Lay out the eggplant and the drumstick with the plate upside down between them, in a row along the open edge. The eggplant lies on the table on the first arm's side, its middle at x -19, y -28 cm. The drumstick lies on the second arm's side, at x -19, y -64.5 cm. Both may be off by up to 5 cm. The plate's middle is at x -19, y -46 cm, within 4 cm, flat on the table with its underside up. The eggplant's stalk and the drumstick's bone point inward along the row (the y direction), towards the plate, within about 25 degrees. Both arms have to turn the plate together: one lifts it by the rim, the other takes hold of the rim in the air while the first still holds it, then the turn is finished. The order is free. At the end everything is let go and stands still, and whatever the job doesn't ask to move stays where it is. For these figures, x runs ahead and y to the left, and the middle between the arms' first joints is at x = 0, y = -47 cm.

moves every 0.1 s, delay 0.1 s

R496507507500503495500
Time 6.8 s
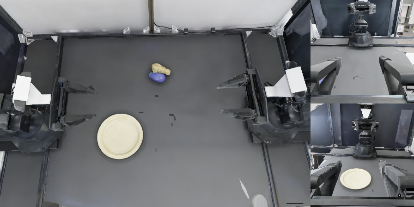C572 R538633293400495494494499600063 L455638289600504503503498400063

R492514513500505491500
R484526527500510482500
R479531537500513477500
R474538545498515472500
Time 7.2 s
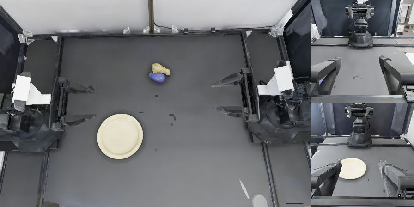C572 R535641298401510501501499600063 L455638289600504503503498400063

R472543549497515469500
R471544551495514468500
R472545551494514467500
R471543550492512469500
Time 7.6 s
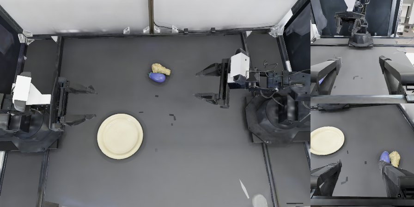C572 R525658314414548517518498598063 L455638289600504503503498400063

R472543550491511469500
R472542550489510470500
R472541551489510470500
R473537547489508473500
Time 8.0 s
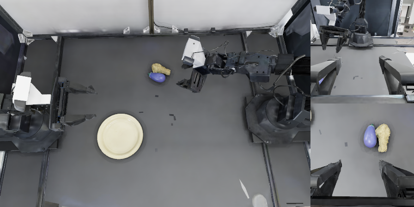C572 R516676331444581519531498595063 L455638289600504503503498400063

R475534544489507475500
R480523536491505481500
R484515528493504487500
R489502516497502495500
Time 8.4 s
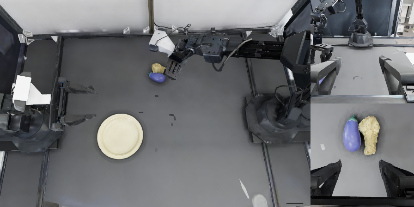C572 R508691344474596511538499593063 L455638289600504503503498400063

R493493509
R495488505
R496488503
R496488503
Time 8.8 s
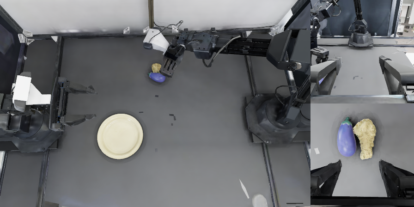C572 R507693346479597509539500592063 L455638289600504503503498400063

R496488503
R497489503
R498489503
R499492501
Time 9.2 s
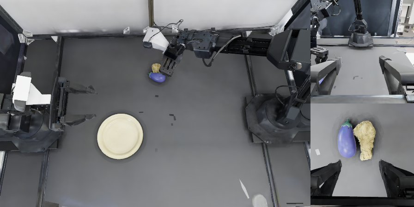C572 R506692347478597510539500592063 L455638289600504503503498400063

R499494501
hold
hold
hold
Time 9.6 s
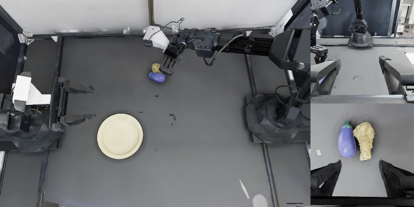C572 R506690347476597510539500592063 L455638289600504503503498400063

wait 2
R504505501500501500491
R508512503500502500491
R513521504500503499483
R517528505499504499488
R514533503499503498491
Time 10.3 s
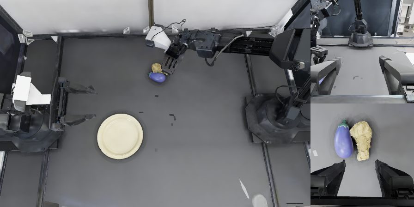C572 R508693348475596511540500591047 L455638289600504503503498400063

R510535501499502498500
R506537499
R504538499
R501532500498501498500
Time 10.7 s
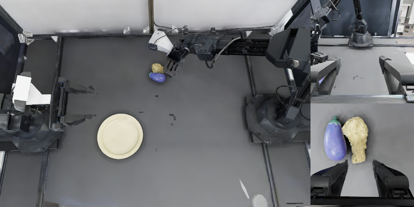C572 R509701350475596512542499591041 L455638289600504503503498400063

R498526501498501498500
R500519500498501497500
R500512501
R502509499
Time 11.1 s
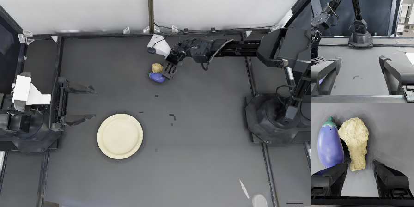C572 R508707350476596511542500591041 L455638289600504503503498400063

R502508498
R502508498
R502508498
R502506499
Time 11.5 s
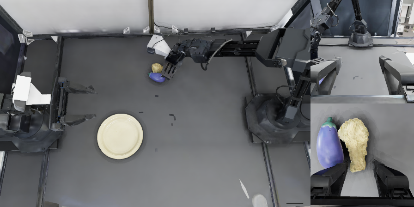C572 R508708350476597511542500591041 L455638289600504503503498400063

R502503500
hold
hold
hold
R501501499500500500460
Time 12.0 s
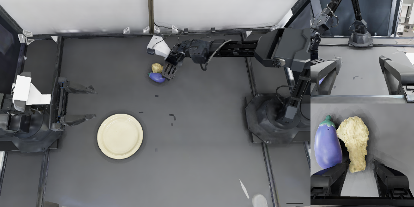C572 R508709350477597511543500591041 L455638289600504503503498400063

R500501499500500500460
R501501500500500500474
R501501499500500500479
R500501499500500500479
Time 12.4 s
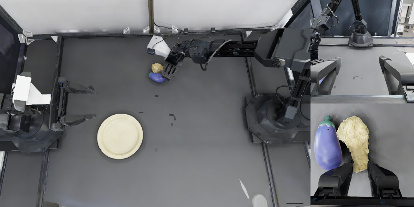C572 R508709350477597511543500590022 L455638289600504503503498400063

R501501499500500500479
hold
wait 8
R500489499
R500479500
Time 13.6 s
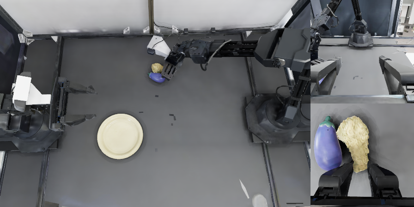C572 R508709350477597511543500590022 L455638289600504503503498400063

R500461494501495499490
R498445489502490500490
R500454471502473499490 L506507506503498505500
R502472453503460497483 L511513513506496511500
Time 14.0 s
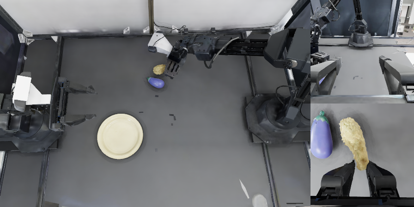C572 R511699347480598509535499594009 L455639289600505503503498400063

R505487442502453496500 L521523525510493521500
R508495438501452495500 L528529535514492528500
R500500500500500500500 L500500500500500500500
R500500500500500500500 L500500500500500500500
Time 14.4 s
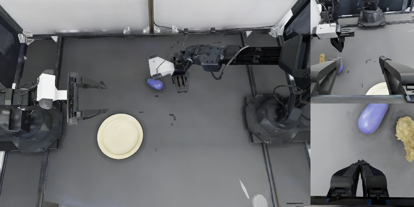C572 R514695330484599501486496599000 L461647297596526511509509401063

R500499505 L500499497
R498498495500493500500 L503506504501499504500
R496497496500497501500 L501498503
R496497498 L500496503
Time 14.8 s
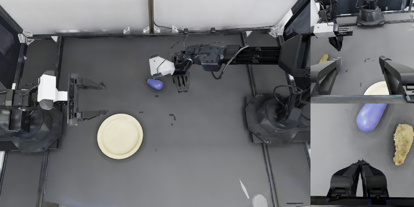C572 R515696331485599502487496599000 L461648295596526510508508401063

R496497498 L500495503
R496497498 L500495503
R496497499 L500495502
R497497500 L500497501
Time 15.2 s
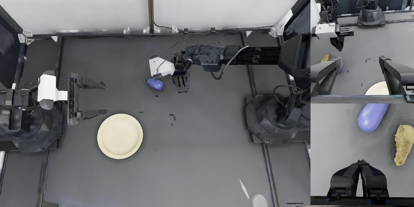C572 R514696331485599501486497599000 L461647296596526510508509401063

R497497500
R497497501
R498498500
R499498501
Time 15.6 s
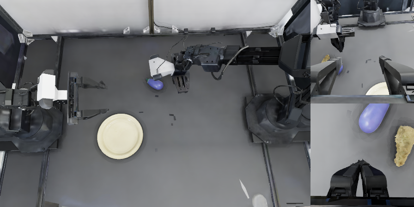C572 R514695330484599501486496599000 L461647296596526511508509401063

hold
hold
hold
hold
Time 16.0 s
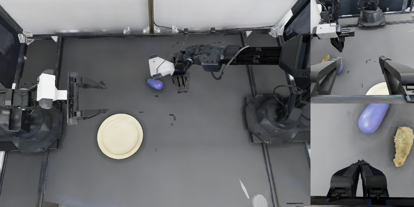C572 R514695331483599501486496599000 L461647296596526511508509401063

hold
R499495503500500499514
R498489506500501499507
R495490521500503495523
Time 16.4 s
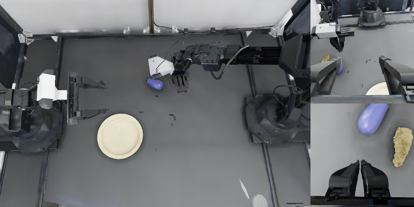C572 R513694331484599501486496599006 L461647296596526511508509401063

R492494535499505492518
R490500547498506489537
R491502552498507487526
R493503543498505489526
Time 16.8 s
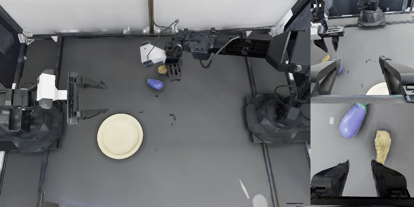C572 R508690342491600502490498599043 L461647296596526511509509401063

R495504533498504491514
R498504519499502495507
R500504509499501497500
R501503503
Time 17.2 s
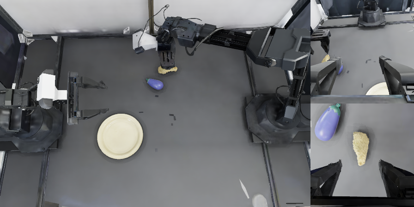C572 R505690351499600501493499600062 L461647296596526511509509401063

R503504502
R503504502
R504505502
R502503502
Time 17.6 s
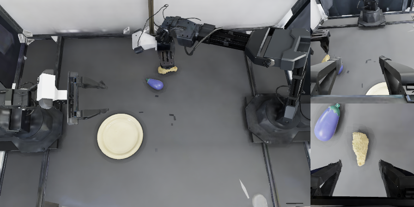C572 R505690352500600500493500600062 L461647296596526511508509401063

R502502502
R501501502
hold
hold
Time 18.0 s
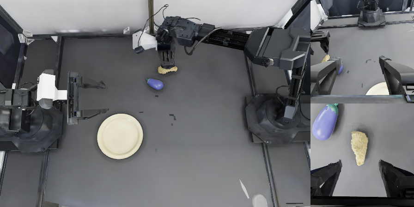C572 R506691352501600500494500600062 L461647296596526511508509401063

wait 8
R498510498500497500500
R497519498500495500500
R496533497500495500500
R498544496500496499500
R500543495
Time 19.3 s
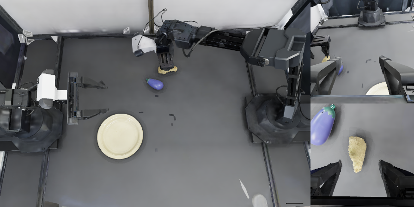C572 R505697353500600501490499599062 L461647296596526511508509401063

R501538494
R500522494
R501512494
R501505494
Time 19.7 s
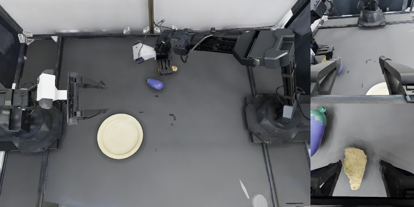C572 R504708353500600501489499599062 L461647296596526511508509401063

R502504494
R501503494
R501502496
R500501497
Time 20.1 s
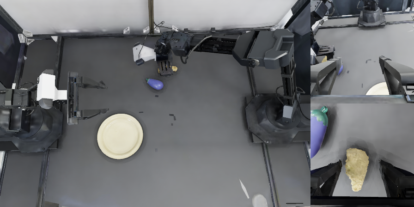C572 R505709352500600501488500599062 L461647296596526511508509401063

hold
hold
hold
hold
R500500500500500500460
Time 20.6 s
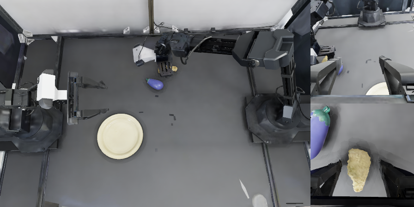C572 R505709352501600500487500599062 L461647296596526511508509401063

R501500501500501500460
R500500500500500500460
R500499501500500501471
R500499501500500501472
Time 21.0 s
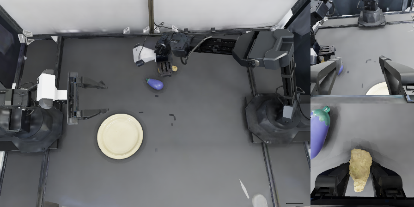C572 R505709352501600500487500599029 L461647296596526511508509401063

R500499501500501500473
R500499501500501500473
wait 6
R500489500
R499479500
R501460493500495501490
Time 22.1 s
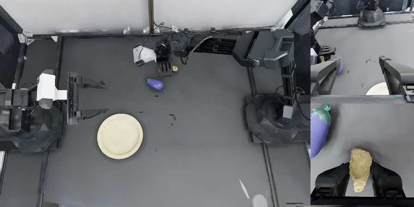C572 R505708351502600500487501599028 L461647296596526511508509401063

R502444487501489502490
R508456463501472503490 L505507506503499506500
R515476441500459502490 L511513511506498512500
R520493429500451501490 L520525521509498522500
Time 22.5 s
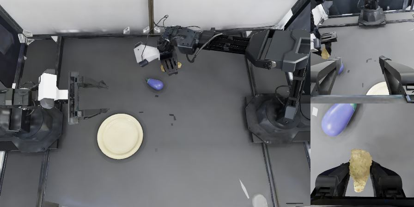C572 R508695344502600500468500595028 L462648297595529511509511401063

R522498427500450501490 L526534527512499529500
R524501431500450501490 L531542534512501536500
R524501434500451501490 L534545538510503540500
R524502436500451500490 L535546539507506542500
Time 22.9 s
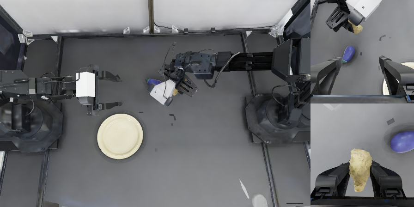C572 R516694320501600500418500558028 L471660307578560518501527404063

R524503436500451500490 L535545538505508543500
R524503437500451500490 L534544538501511542500
R523504439500450500490 L534543538499513541500
R523504440500450499490 L531538536496514537500
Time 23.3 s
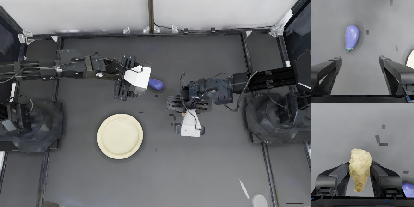C572 R524694298500600500400500500028 L483678321539591514475525406063

R523505441500451499490 L529533532494514533500
R523505442500451499490 L522522525494511525500
R523504443500451499490 L517513519495508518500
R524505444500450498490 L509502510497505509500
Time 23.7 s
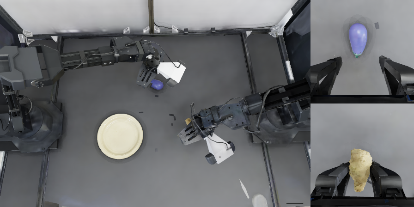C572 R532695277499600500419499441028 L492692333502600503456503410063

R524505443500450498490 L503495504499502503500
R524507443501450499490 L501490500
R524508443501451499490 L500488500
R520523453501459499490 L500489500
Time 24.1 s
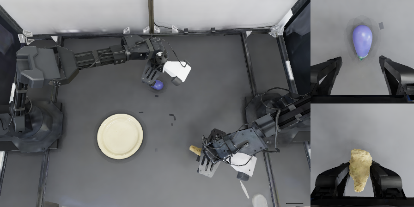C572 R540695257499600499468499405028 L494694334496600500453498412063

R515537463501467499490 L500489500
R509541480501482499490 L500489500
R506538493501492498490 L500490500
R505526501502497498490 L500492499
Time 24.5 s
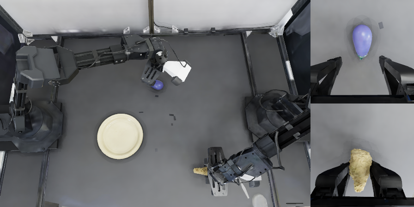C572 R544704245499600499502499400028 L494693334496600501453499412063

R505516503502498498490 L499495500
R505509503502499498490 L500498499
R505507502502499498490
R505507503
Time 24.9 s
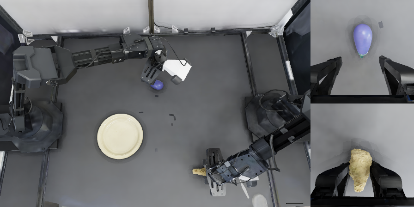C572 R544708244499600499503499400028 L494691334497600501453500412063

R505507502
R504505502
R503503501
R502502501
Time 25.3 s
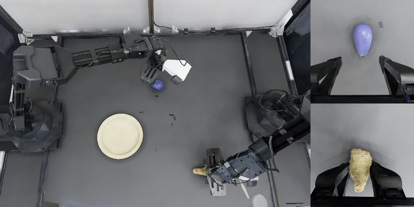C572 R545709245500600500504500400028 L494691334497600501453500412063

R502502501
R502502501
R502502501500500499532 L501509498
R502502501500500499532 L503517495500502500500
R501492501500500499526 L502533494
R498480499499500500507 L500547494
R497464499 L499550493
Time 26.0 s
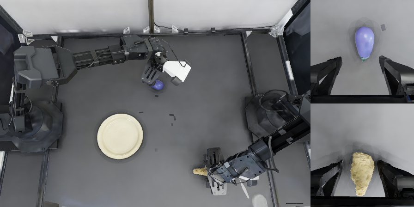C572 R546709246502600502504501400058 L495695335499600502453501412063

R494452497 L499546493
R494452497498500503500 L498532494
R494459497498500503500 L498520495
R494473497 L498513495
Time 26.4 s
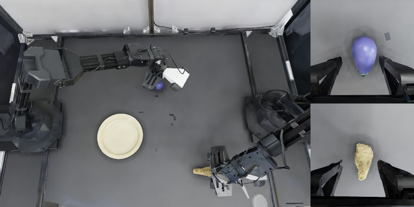C572 R547697246503600502504502400058 L495706334499600502452501412063

R493483497 L497512495
R494490497 L497512494
R494491497 L497512495
R494491497 L499508495
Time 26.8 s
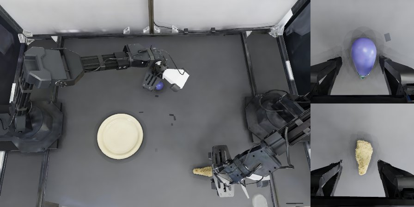C572 R547694246503600502504501400058 L495707334498600501452501412063

R494491497 L499505497
R496494498 L499502498
R497496499
R498497500
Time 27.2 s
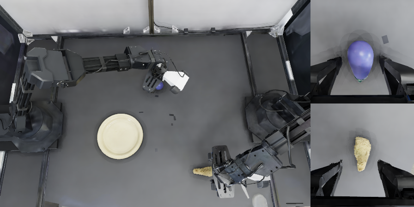C572 R546692245501600500504500400058 L495709333497600501451500413063

R499498500
hold
hold
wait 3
L500500500500500500460
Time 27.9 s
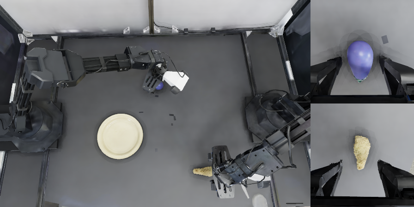C572 R545692245500600500504500400058 L495709333497600501451499413063

L500500500500500500460
L500500500500500500460
L500500500500500500468
L500500500500500500470
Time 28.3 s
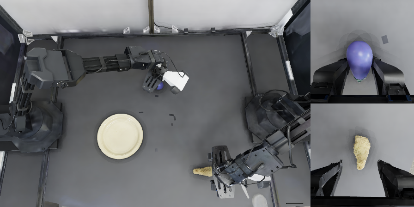C572 R545692245500600500504500400058 L495709333497600501451500413032

L500501500500500500470
L500500501500500500470
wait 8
L500490500
L500480500
L498462494500504499490
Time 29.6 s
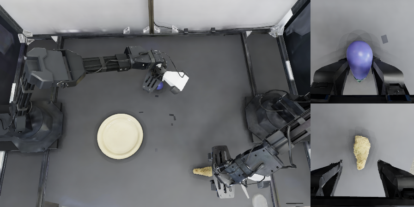C572 R545692245500600500504500400058 L494708333496600501451499413031

L498444490501508497490
L487452468501523497490
L476469448500537497490
L468487435500546498490
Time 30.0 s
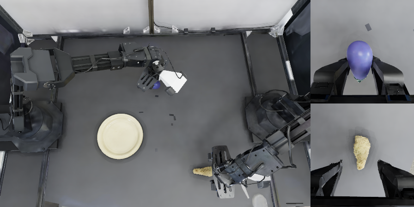C572 R545692245500600500504500400058 L489696324496600501431498427031

L466494432500548498490
L465497435499547499490
L464497438499546499490
L465498440500546499490
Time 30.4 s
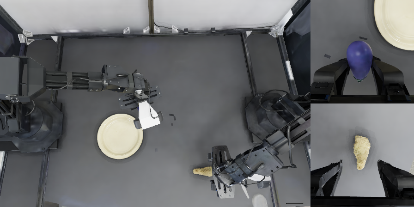C572 R545692245500600500504500400058 L479695303497600502404498472031

L465499441500547499490
L466501441500547500490
L466501443499547500490
L467501445499547500490
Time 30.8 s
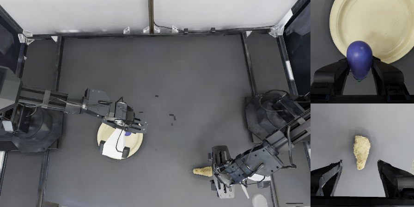C572 R545692245500600500504500400058 L468695282499600502405498531031

L467501447500547500490
L467502447500547500490
L467502447500547501490
L468504448500547501490
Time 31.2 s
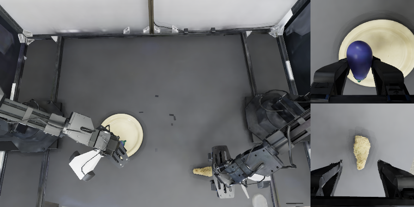C572 R545692245500600500504500400058 L459695263500600502440499580031

L467506448500547501490
L473520458500537501490
L479535469500528501490
L487540485501515501490
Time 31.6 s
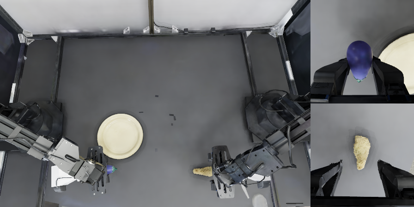C572 R545692245500600500504500400058 L450698246501600501489499599031

L493535496501506501490
L496522501
L496512503
L496506503
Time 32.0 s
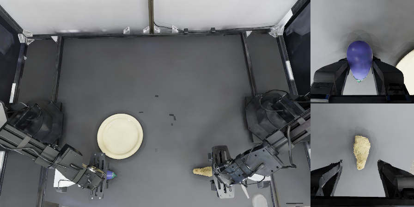C572 R545692245500600500504500400058 L449707243502600500497500600031

L496505503
L496505503
L496505503
L497503503
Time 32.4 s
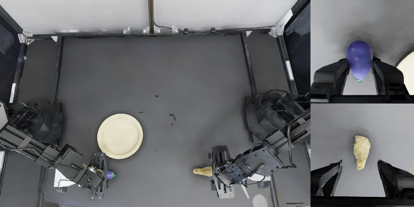C572 R545692245500600500504500400058 L449708243501600500497500600031

L498502502
L498501501
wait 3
R491501506498508503500 L500501501500500501529
R482501511496515506500 L500500500500500500529
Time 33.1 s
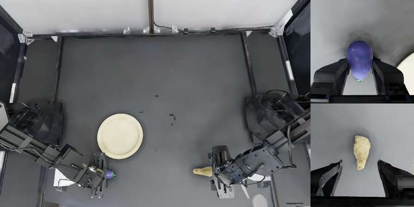C572 R545692245500600500503500400058 L448709243500600501498499600033

R467502522491528511493 L500491500500500500524
R459502530488536514493 L501481500500499500506
R451502536486541517490 L502466499
R449503537484542518494 L505454497
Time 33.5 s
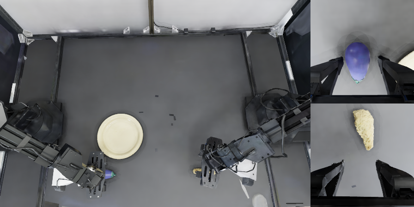C572 R532692252484598491470486405051 L446706244498600503498497600058

R447504538483542519491 L506455496498500497500
R446504539482541520494 L506461496498500497500
R445506540480540520490 L505476496
R443506541478539521493 L506485496
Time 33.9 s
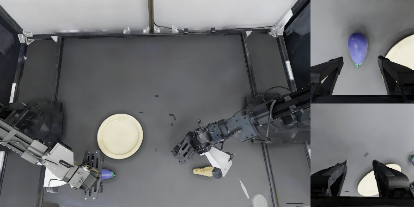C572 R512691264455588485435456437040 L447694244498600502498497600058

R445509540478535521491 L506491496
R448513538479531520494 L506493497
R465518526484521514495 L506492496
R478520516490513509500 L504494497
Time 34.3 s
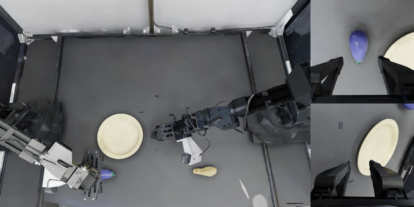C572 R492694277430571488432430481030 L447693244499600502498498600058

R490513505496505505500 L502497498
R496506502498503502500 L501499500
hold
hold
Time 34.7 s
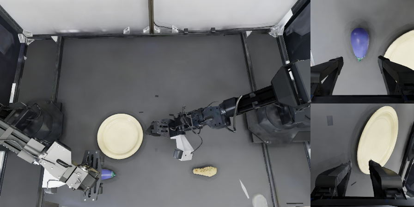C572 R488698280426566489434425490028 L448692244500600501498499600058

hold
hold
hold
hold
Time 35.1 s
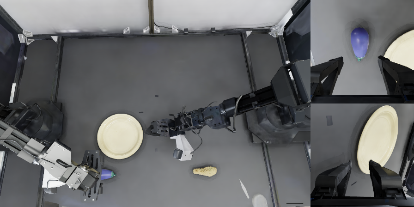C572 R488699280426566490435425491028 L448692244500600501498499600058

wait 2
R497506501
R494512503
R490517504499501500500
R487520507
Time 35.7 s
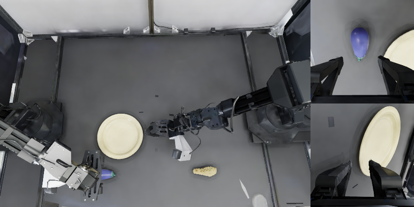C572 R487701279426566489434425491028 L448692244501600501498499600058

R484517506500502500500
R482513505
R482505502
R482502501
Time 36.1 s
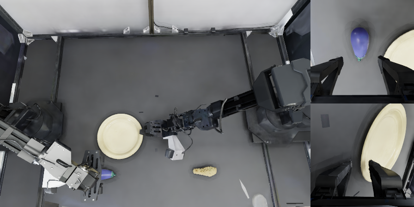C572 R482706281425566490435425492028 L448692244501600501498499600058

R484502501
R485502501
R492502501
R497503502
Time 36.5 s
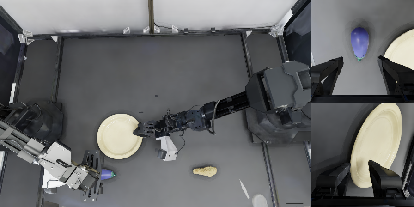C572 R476706280425565490435424492027 L448692244501600501498499600058

R500502502
R500502502
R501502502
R501502502
R501501502
R501502502
R501501502
R501501501
R501501502
R501501501
hold
R501501502
R501501502
R501501502
R501501502500501500473
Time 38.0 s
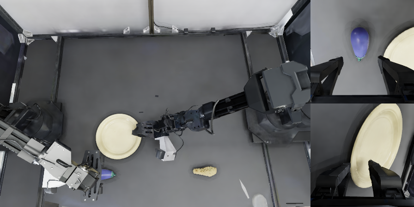C572 R475706280425566490435425492027 L448692244501600501498499600058

R501501502500501500473
R500499500500500501486
R500499497500499500495
R500499497499500500495
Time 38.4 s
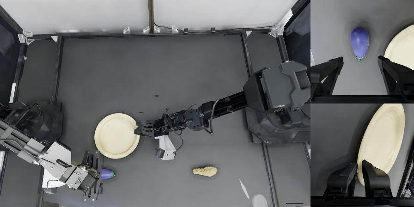C572 R475707281425566491434425492006 L448692244501600501498499600058

R501500497499500500495
R500499498
hold
hold
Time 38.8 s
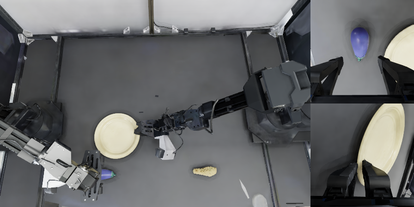C572 R475707281425566491434425493006 L448692244501600501498499600058

hold
R505495498499500501495 L501498502497492498500
R510491498498501502495 L503495504494484495500
R519480496496502504495 L504494509490472492500
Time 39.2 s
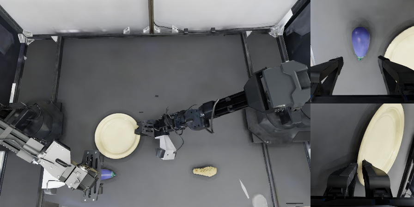C572 R476707281425566491435425494006 L448691243502600499493501600058

R527474495494503504496 L506493514487464490500
R535465491487506507496 L506492516483459489500
R539458488482508509497 L506492517481457489500
R536459484476508510497 L507491517480457489500
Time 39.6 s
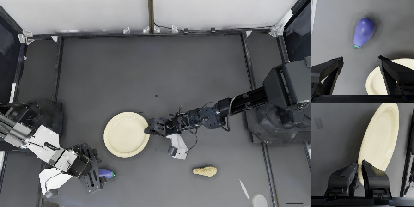C572 R487699280422562489437422507004 L450687247519597487452520586058

R532464481471508509497 L507491516479458490500
R526471481469507507497 L507492516477459490496
R522476480468506506497 L506492517475460491500
R518479481468505504497 L507492517473461491495
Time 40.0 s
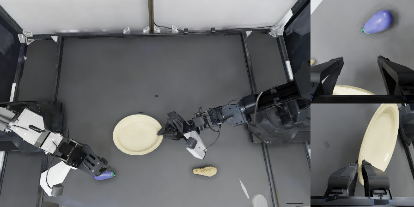C572 R498688276416550479446428544004 L452683251542588478422547542057

R517480480467504503497 L507492516472461492500
R517480480467503502497 L507493517470463492500
R518480480467502501497 L507493517469465492500
R518481480466500499497 L508491518466467492500
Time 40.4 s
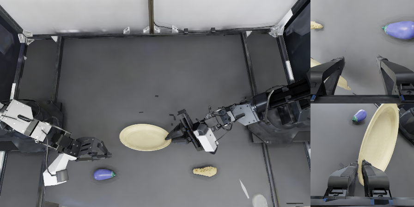C572 R505682270414538467451453574004 L454679256563573474422561483053

R518481479466499498497 L507492517465469492500
R517482481468498498497 L507491517462472492500
R517483483469498497497 L508491518459473493500
R513486487475497497497 L507491518458481494495
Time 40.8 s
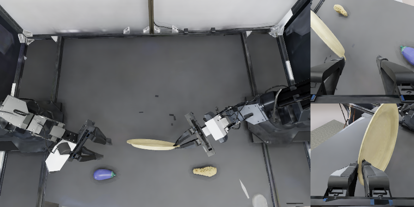C572 R512675263415524453450496587004 L457674262583550474450542424053

R511489489481497498497 L506491517457487493495
R506494494491498499497 L511495510459497495495
R502496498496499500497 L517499503461506497500
L519504495475509499500
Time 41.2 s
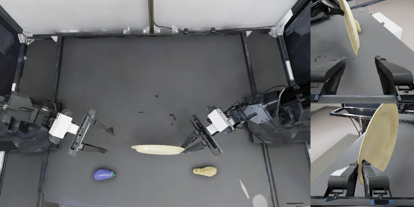C572 R515673261417519448449511585004 L461669266589528465463505407048

L521504490488508499500
L514503488496505500500
L507503493
L502501496
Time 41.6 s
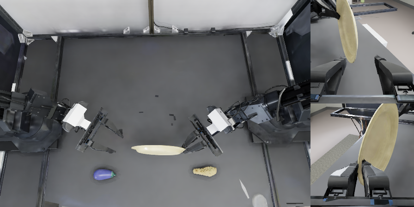C572 R515672261417519447449512585004 L467671265587521456457491410047

L501501497
L501501497
L501501497
L501500498
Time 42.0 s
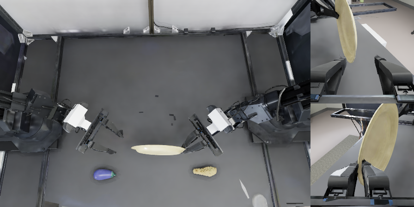C572 R515672261417518447448512585004 L467671265587521455457490410047

hold
hold
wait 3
L509503500501503500500
L518505499501506500500
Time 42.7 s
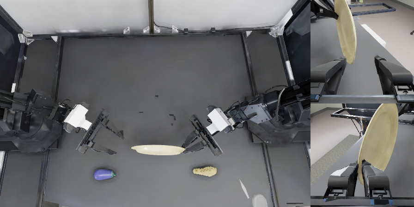C572 R515673261417519447448512585004 L468671264586521454455490411047

L527507497500506500494
L532508496500504500494
L530507491500502500490
L526505488500501499492
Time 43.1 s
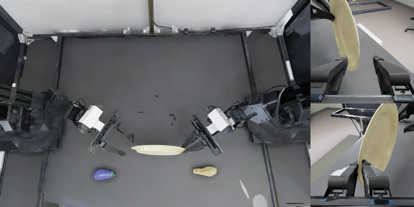C572 R515673261417519447448512585004 L477674262583522449450490414041

L514503490500500499495
L506501496
L502499501
L501499501
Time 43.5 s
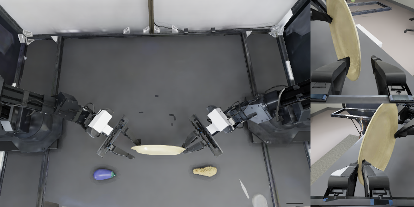C572 R515673261417519447448512585004 L481675260583521448449489414035

hold
L501498501
hold
hold
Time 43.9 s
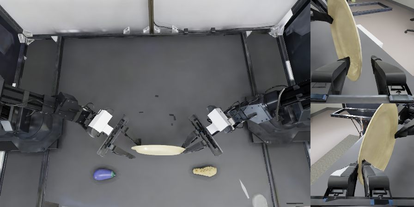C572 R515673261417519447448512585004 L482675260583521449450490414035

L500499500501500500466
L500498500501500500466
L500498500500501500479
hold
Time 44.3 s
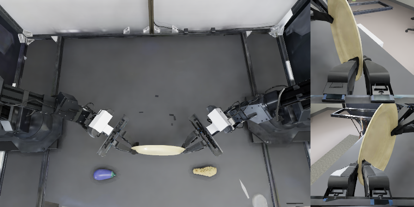C572 R515673261417519447448512585004 L482675260583522449450490414005

hold
hold
hold
hold
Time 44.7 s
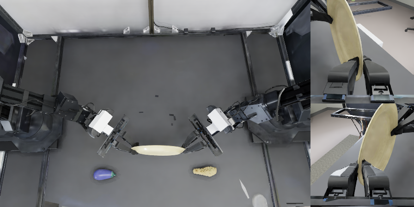C572 R515672261417519447448512585004 L482675260583522448449491414005

hold
hold
hold
R501501500501500500527
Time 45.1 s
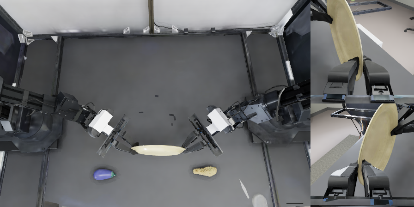C572 R515672261417518447448512585004 L482675260583522448449490415005

R500501500501500500527
R501500500500500500519
hold
hold
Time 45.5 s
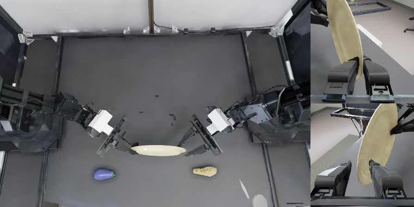C572 R515673261417519447448511585029 L482675260583521448449490415005

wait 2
R508499505
R515497509
R529491518501503501500 L501501498495497503497
R539488523502506502500 L502502496489495507497
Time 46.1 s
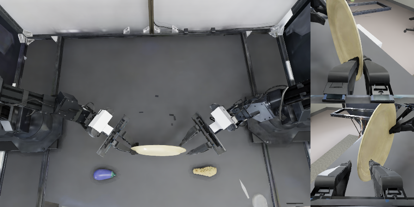C572 R518672263417518448449511585029 L482675260583521448449489414005

R543480525504513504500 L502504490480493512497
R544478526506519505500 L502507486474492516497
R537482519505517504500 L503508484471491518497
R529489513502513501500 L504509485470490518497
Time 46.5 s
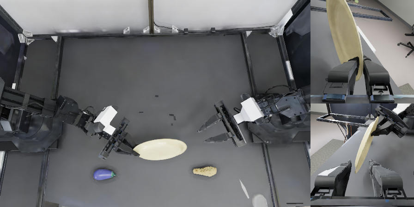C572 R534662273407513466466500594029 L484675257586519452464456418005

R515497508500508499500 L504509484470490518497
R506502502499503497500 L504508484470490517497
R501505500 L504507485470490516497
R500505499 L504508485469491515497
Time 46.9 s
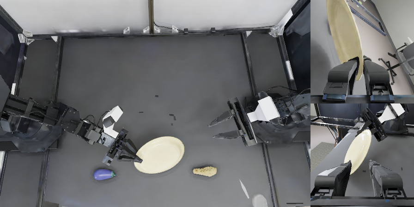C572 R538660276405513472472500596029 L485676254588519457485425436005

R500504499 L503508484469491515497
R500504499 L504507485469491514497
R500504499 L504511485470491513497
R500503499 L503515485471491512497
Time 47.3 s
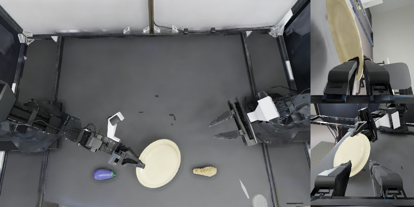C572 R538661276405514472472500596029 L488678250591518461506404471005

R500502499 L501520489481495508497
L500522493491498504497
L499515496
L499510497
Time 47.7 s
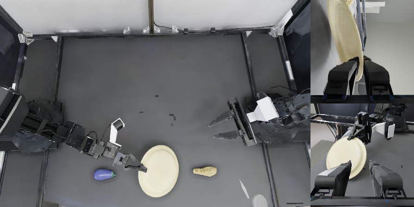C572 R538661276405515472472500596029 L489683247592516464515401494005

L497508497
L497507496
L496507497
L496507497
L496506497
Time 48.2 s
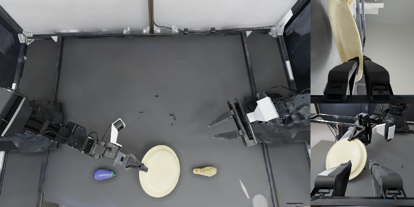C572 R538661276405515472472500596029 L489683247592515465514401495005

L497505498
L497505498
L497504497
L498504498
L498503499
L498503499
L498502499
L495506500502501504519
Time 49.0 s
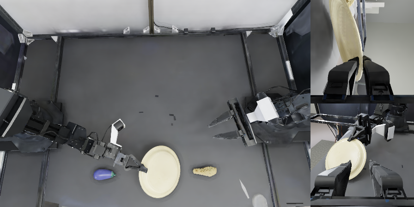C572 R538661275405515472472500596029 L489684247592516464515401495005

L492510502504501508519
L490517505506500514523
L490519508507499517512
L492522508508499518512
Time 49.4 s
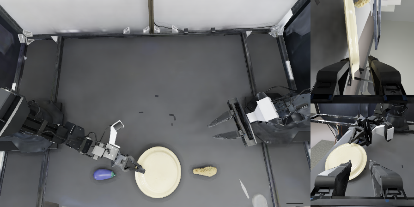C572 R538661275405515472472500596029 L485692247588532464530405488029

L494521507507498517507
L498518505506498515507
L503515503506499514505
L499506505504499509500
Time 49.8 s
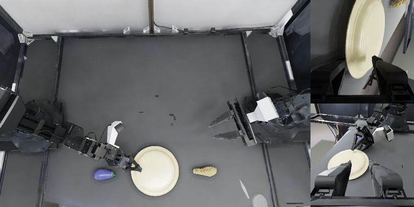C572 R538661275405515472472500596029 L481703248576556469552417479040

L491500508502499504500
L483497513
L478494514
L476484515
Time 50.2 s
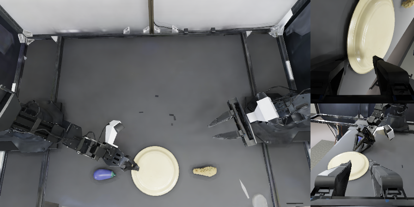C572 R538661275405515472472500596029 L477705250572562470558422477041

L475475515
L482462512
L489455509
L494460507
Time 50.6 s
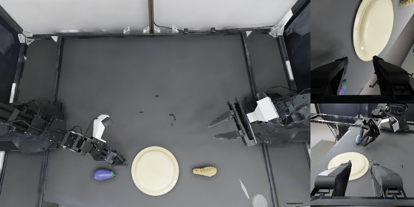C572 R538661275405515472472500596029 L468697253572563471558422476041

L497468506
L499481505
L502488504
L504492503
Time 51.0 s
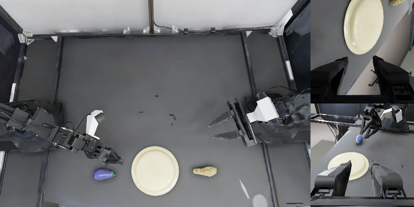C572 R538661275405515472472500596029 L465689254572563471558423476041

L505494503
L505494502498498498500
L505494503499498498500
L505494502
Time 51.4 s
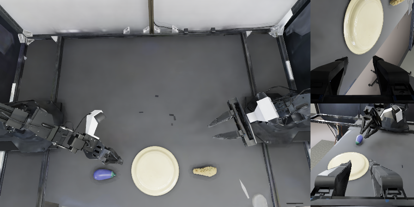C572 R538661275405515472472500596029 L465688254572563471558422476041

L504496502
L503497501
L504497501
L503498500
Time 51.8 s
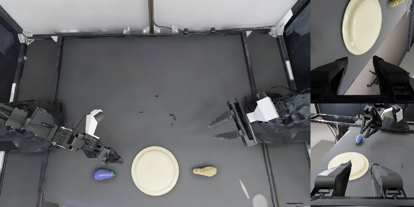C572 R538661275405515472472500596029 L466688255573562471558422477041

L502497500
hold
hold
hold
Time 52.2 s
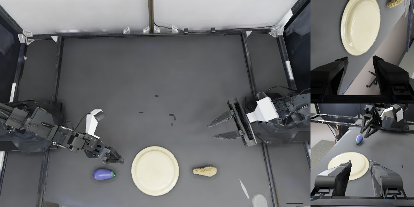C572 R538661275405515472472500596029 L466687255573562471558421477041

hold
hold
hold
hold
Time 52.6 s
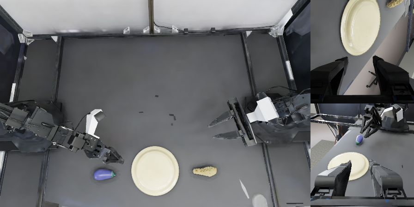C572 R538661275405515472472500596029 L466687255573562471558421477041

hold
hold
hold
hold
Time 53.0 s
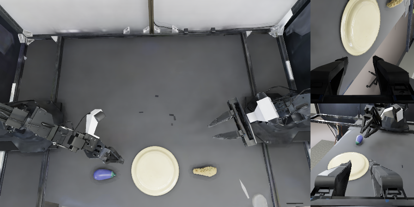C572 R538661275405515472472500596029 L466687255573562472558421477041

hold
hold
hold
hold
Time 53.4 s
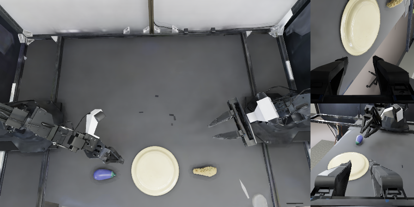C572 R538661275405515472472500596029 L466687255573562471558421477041

done
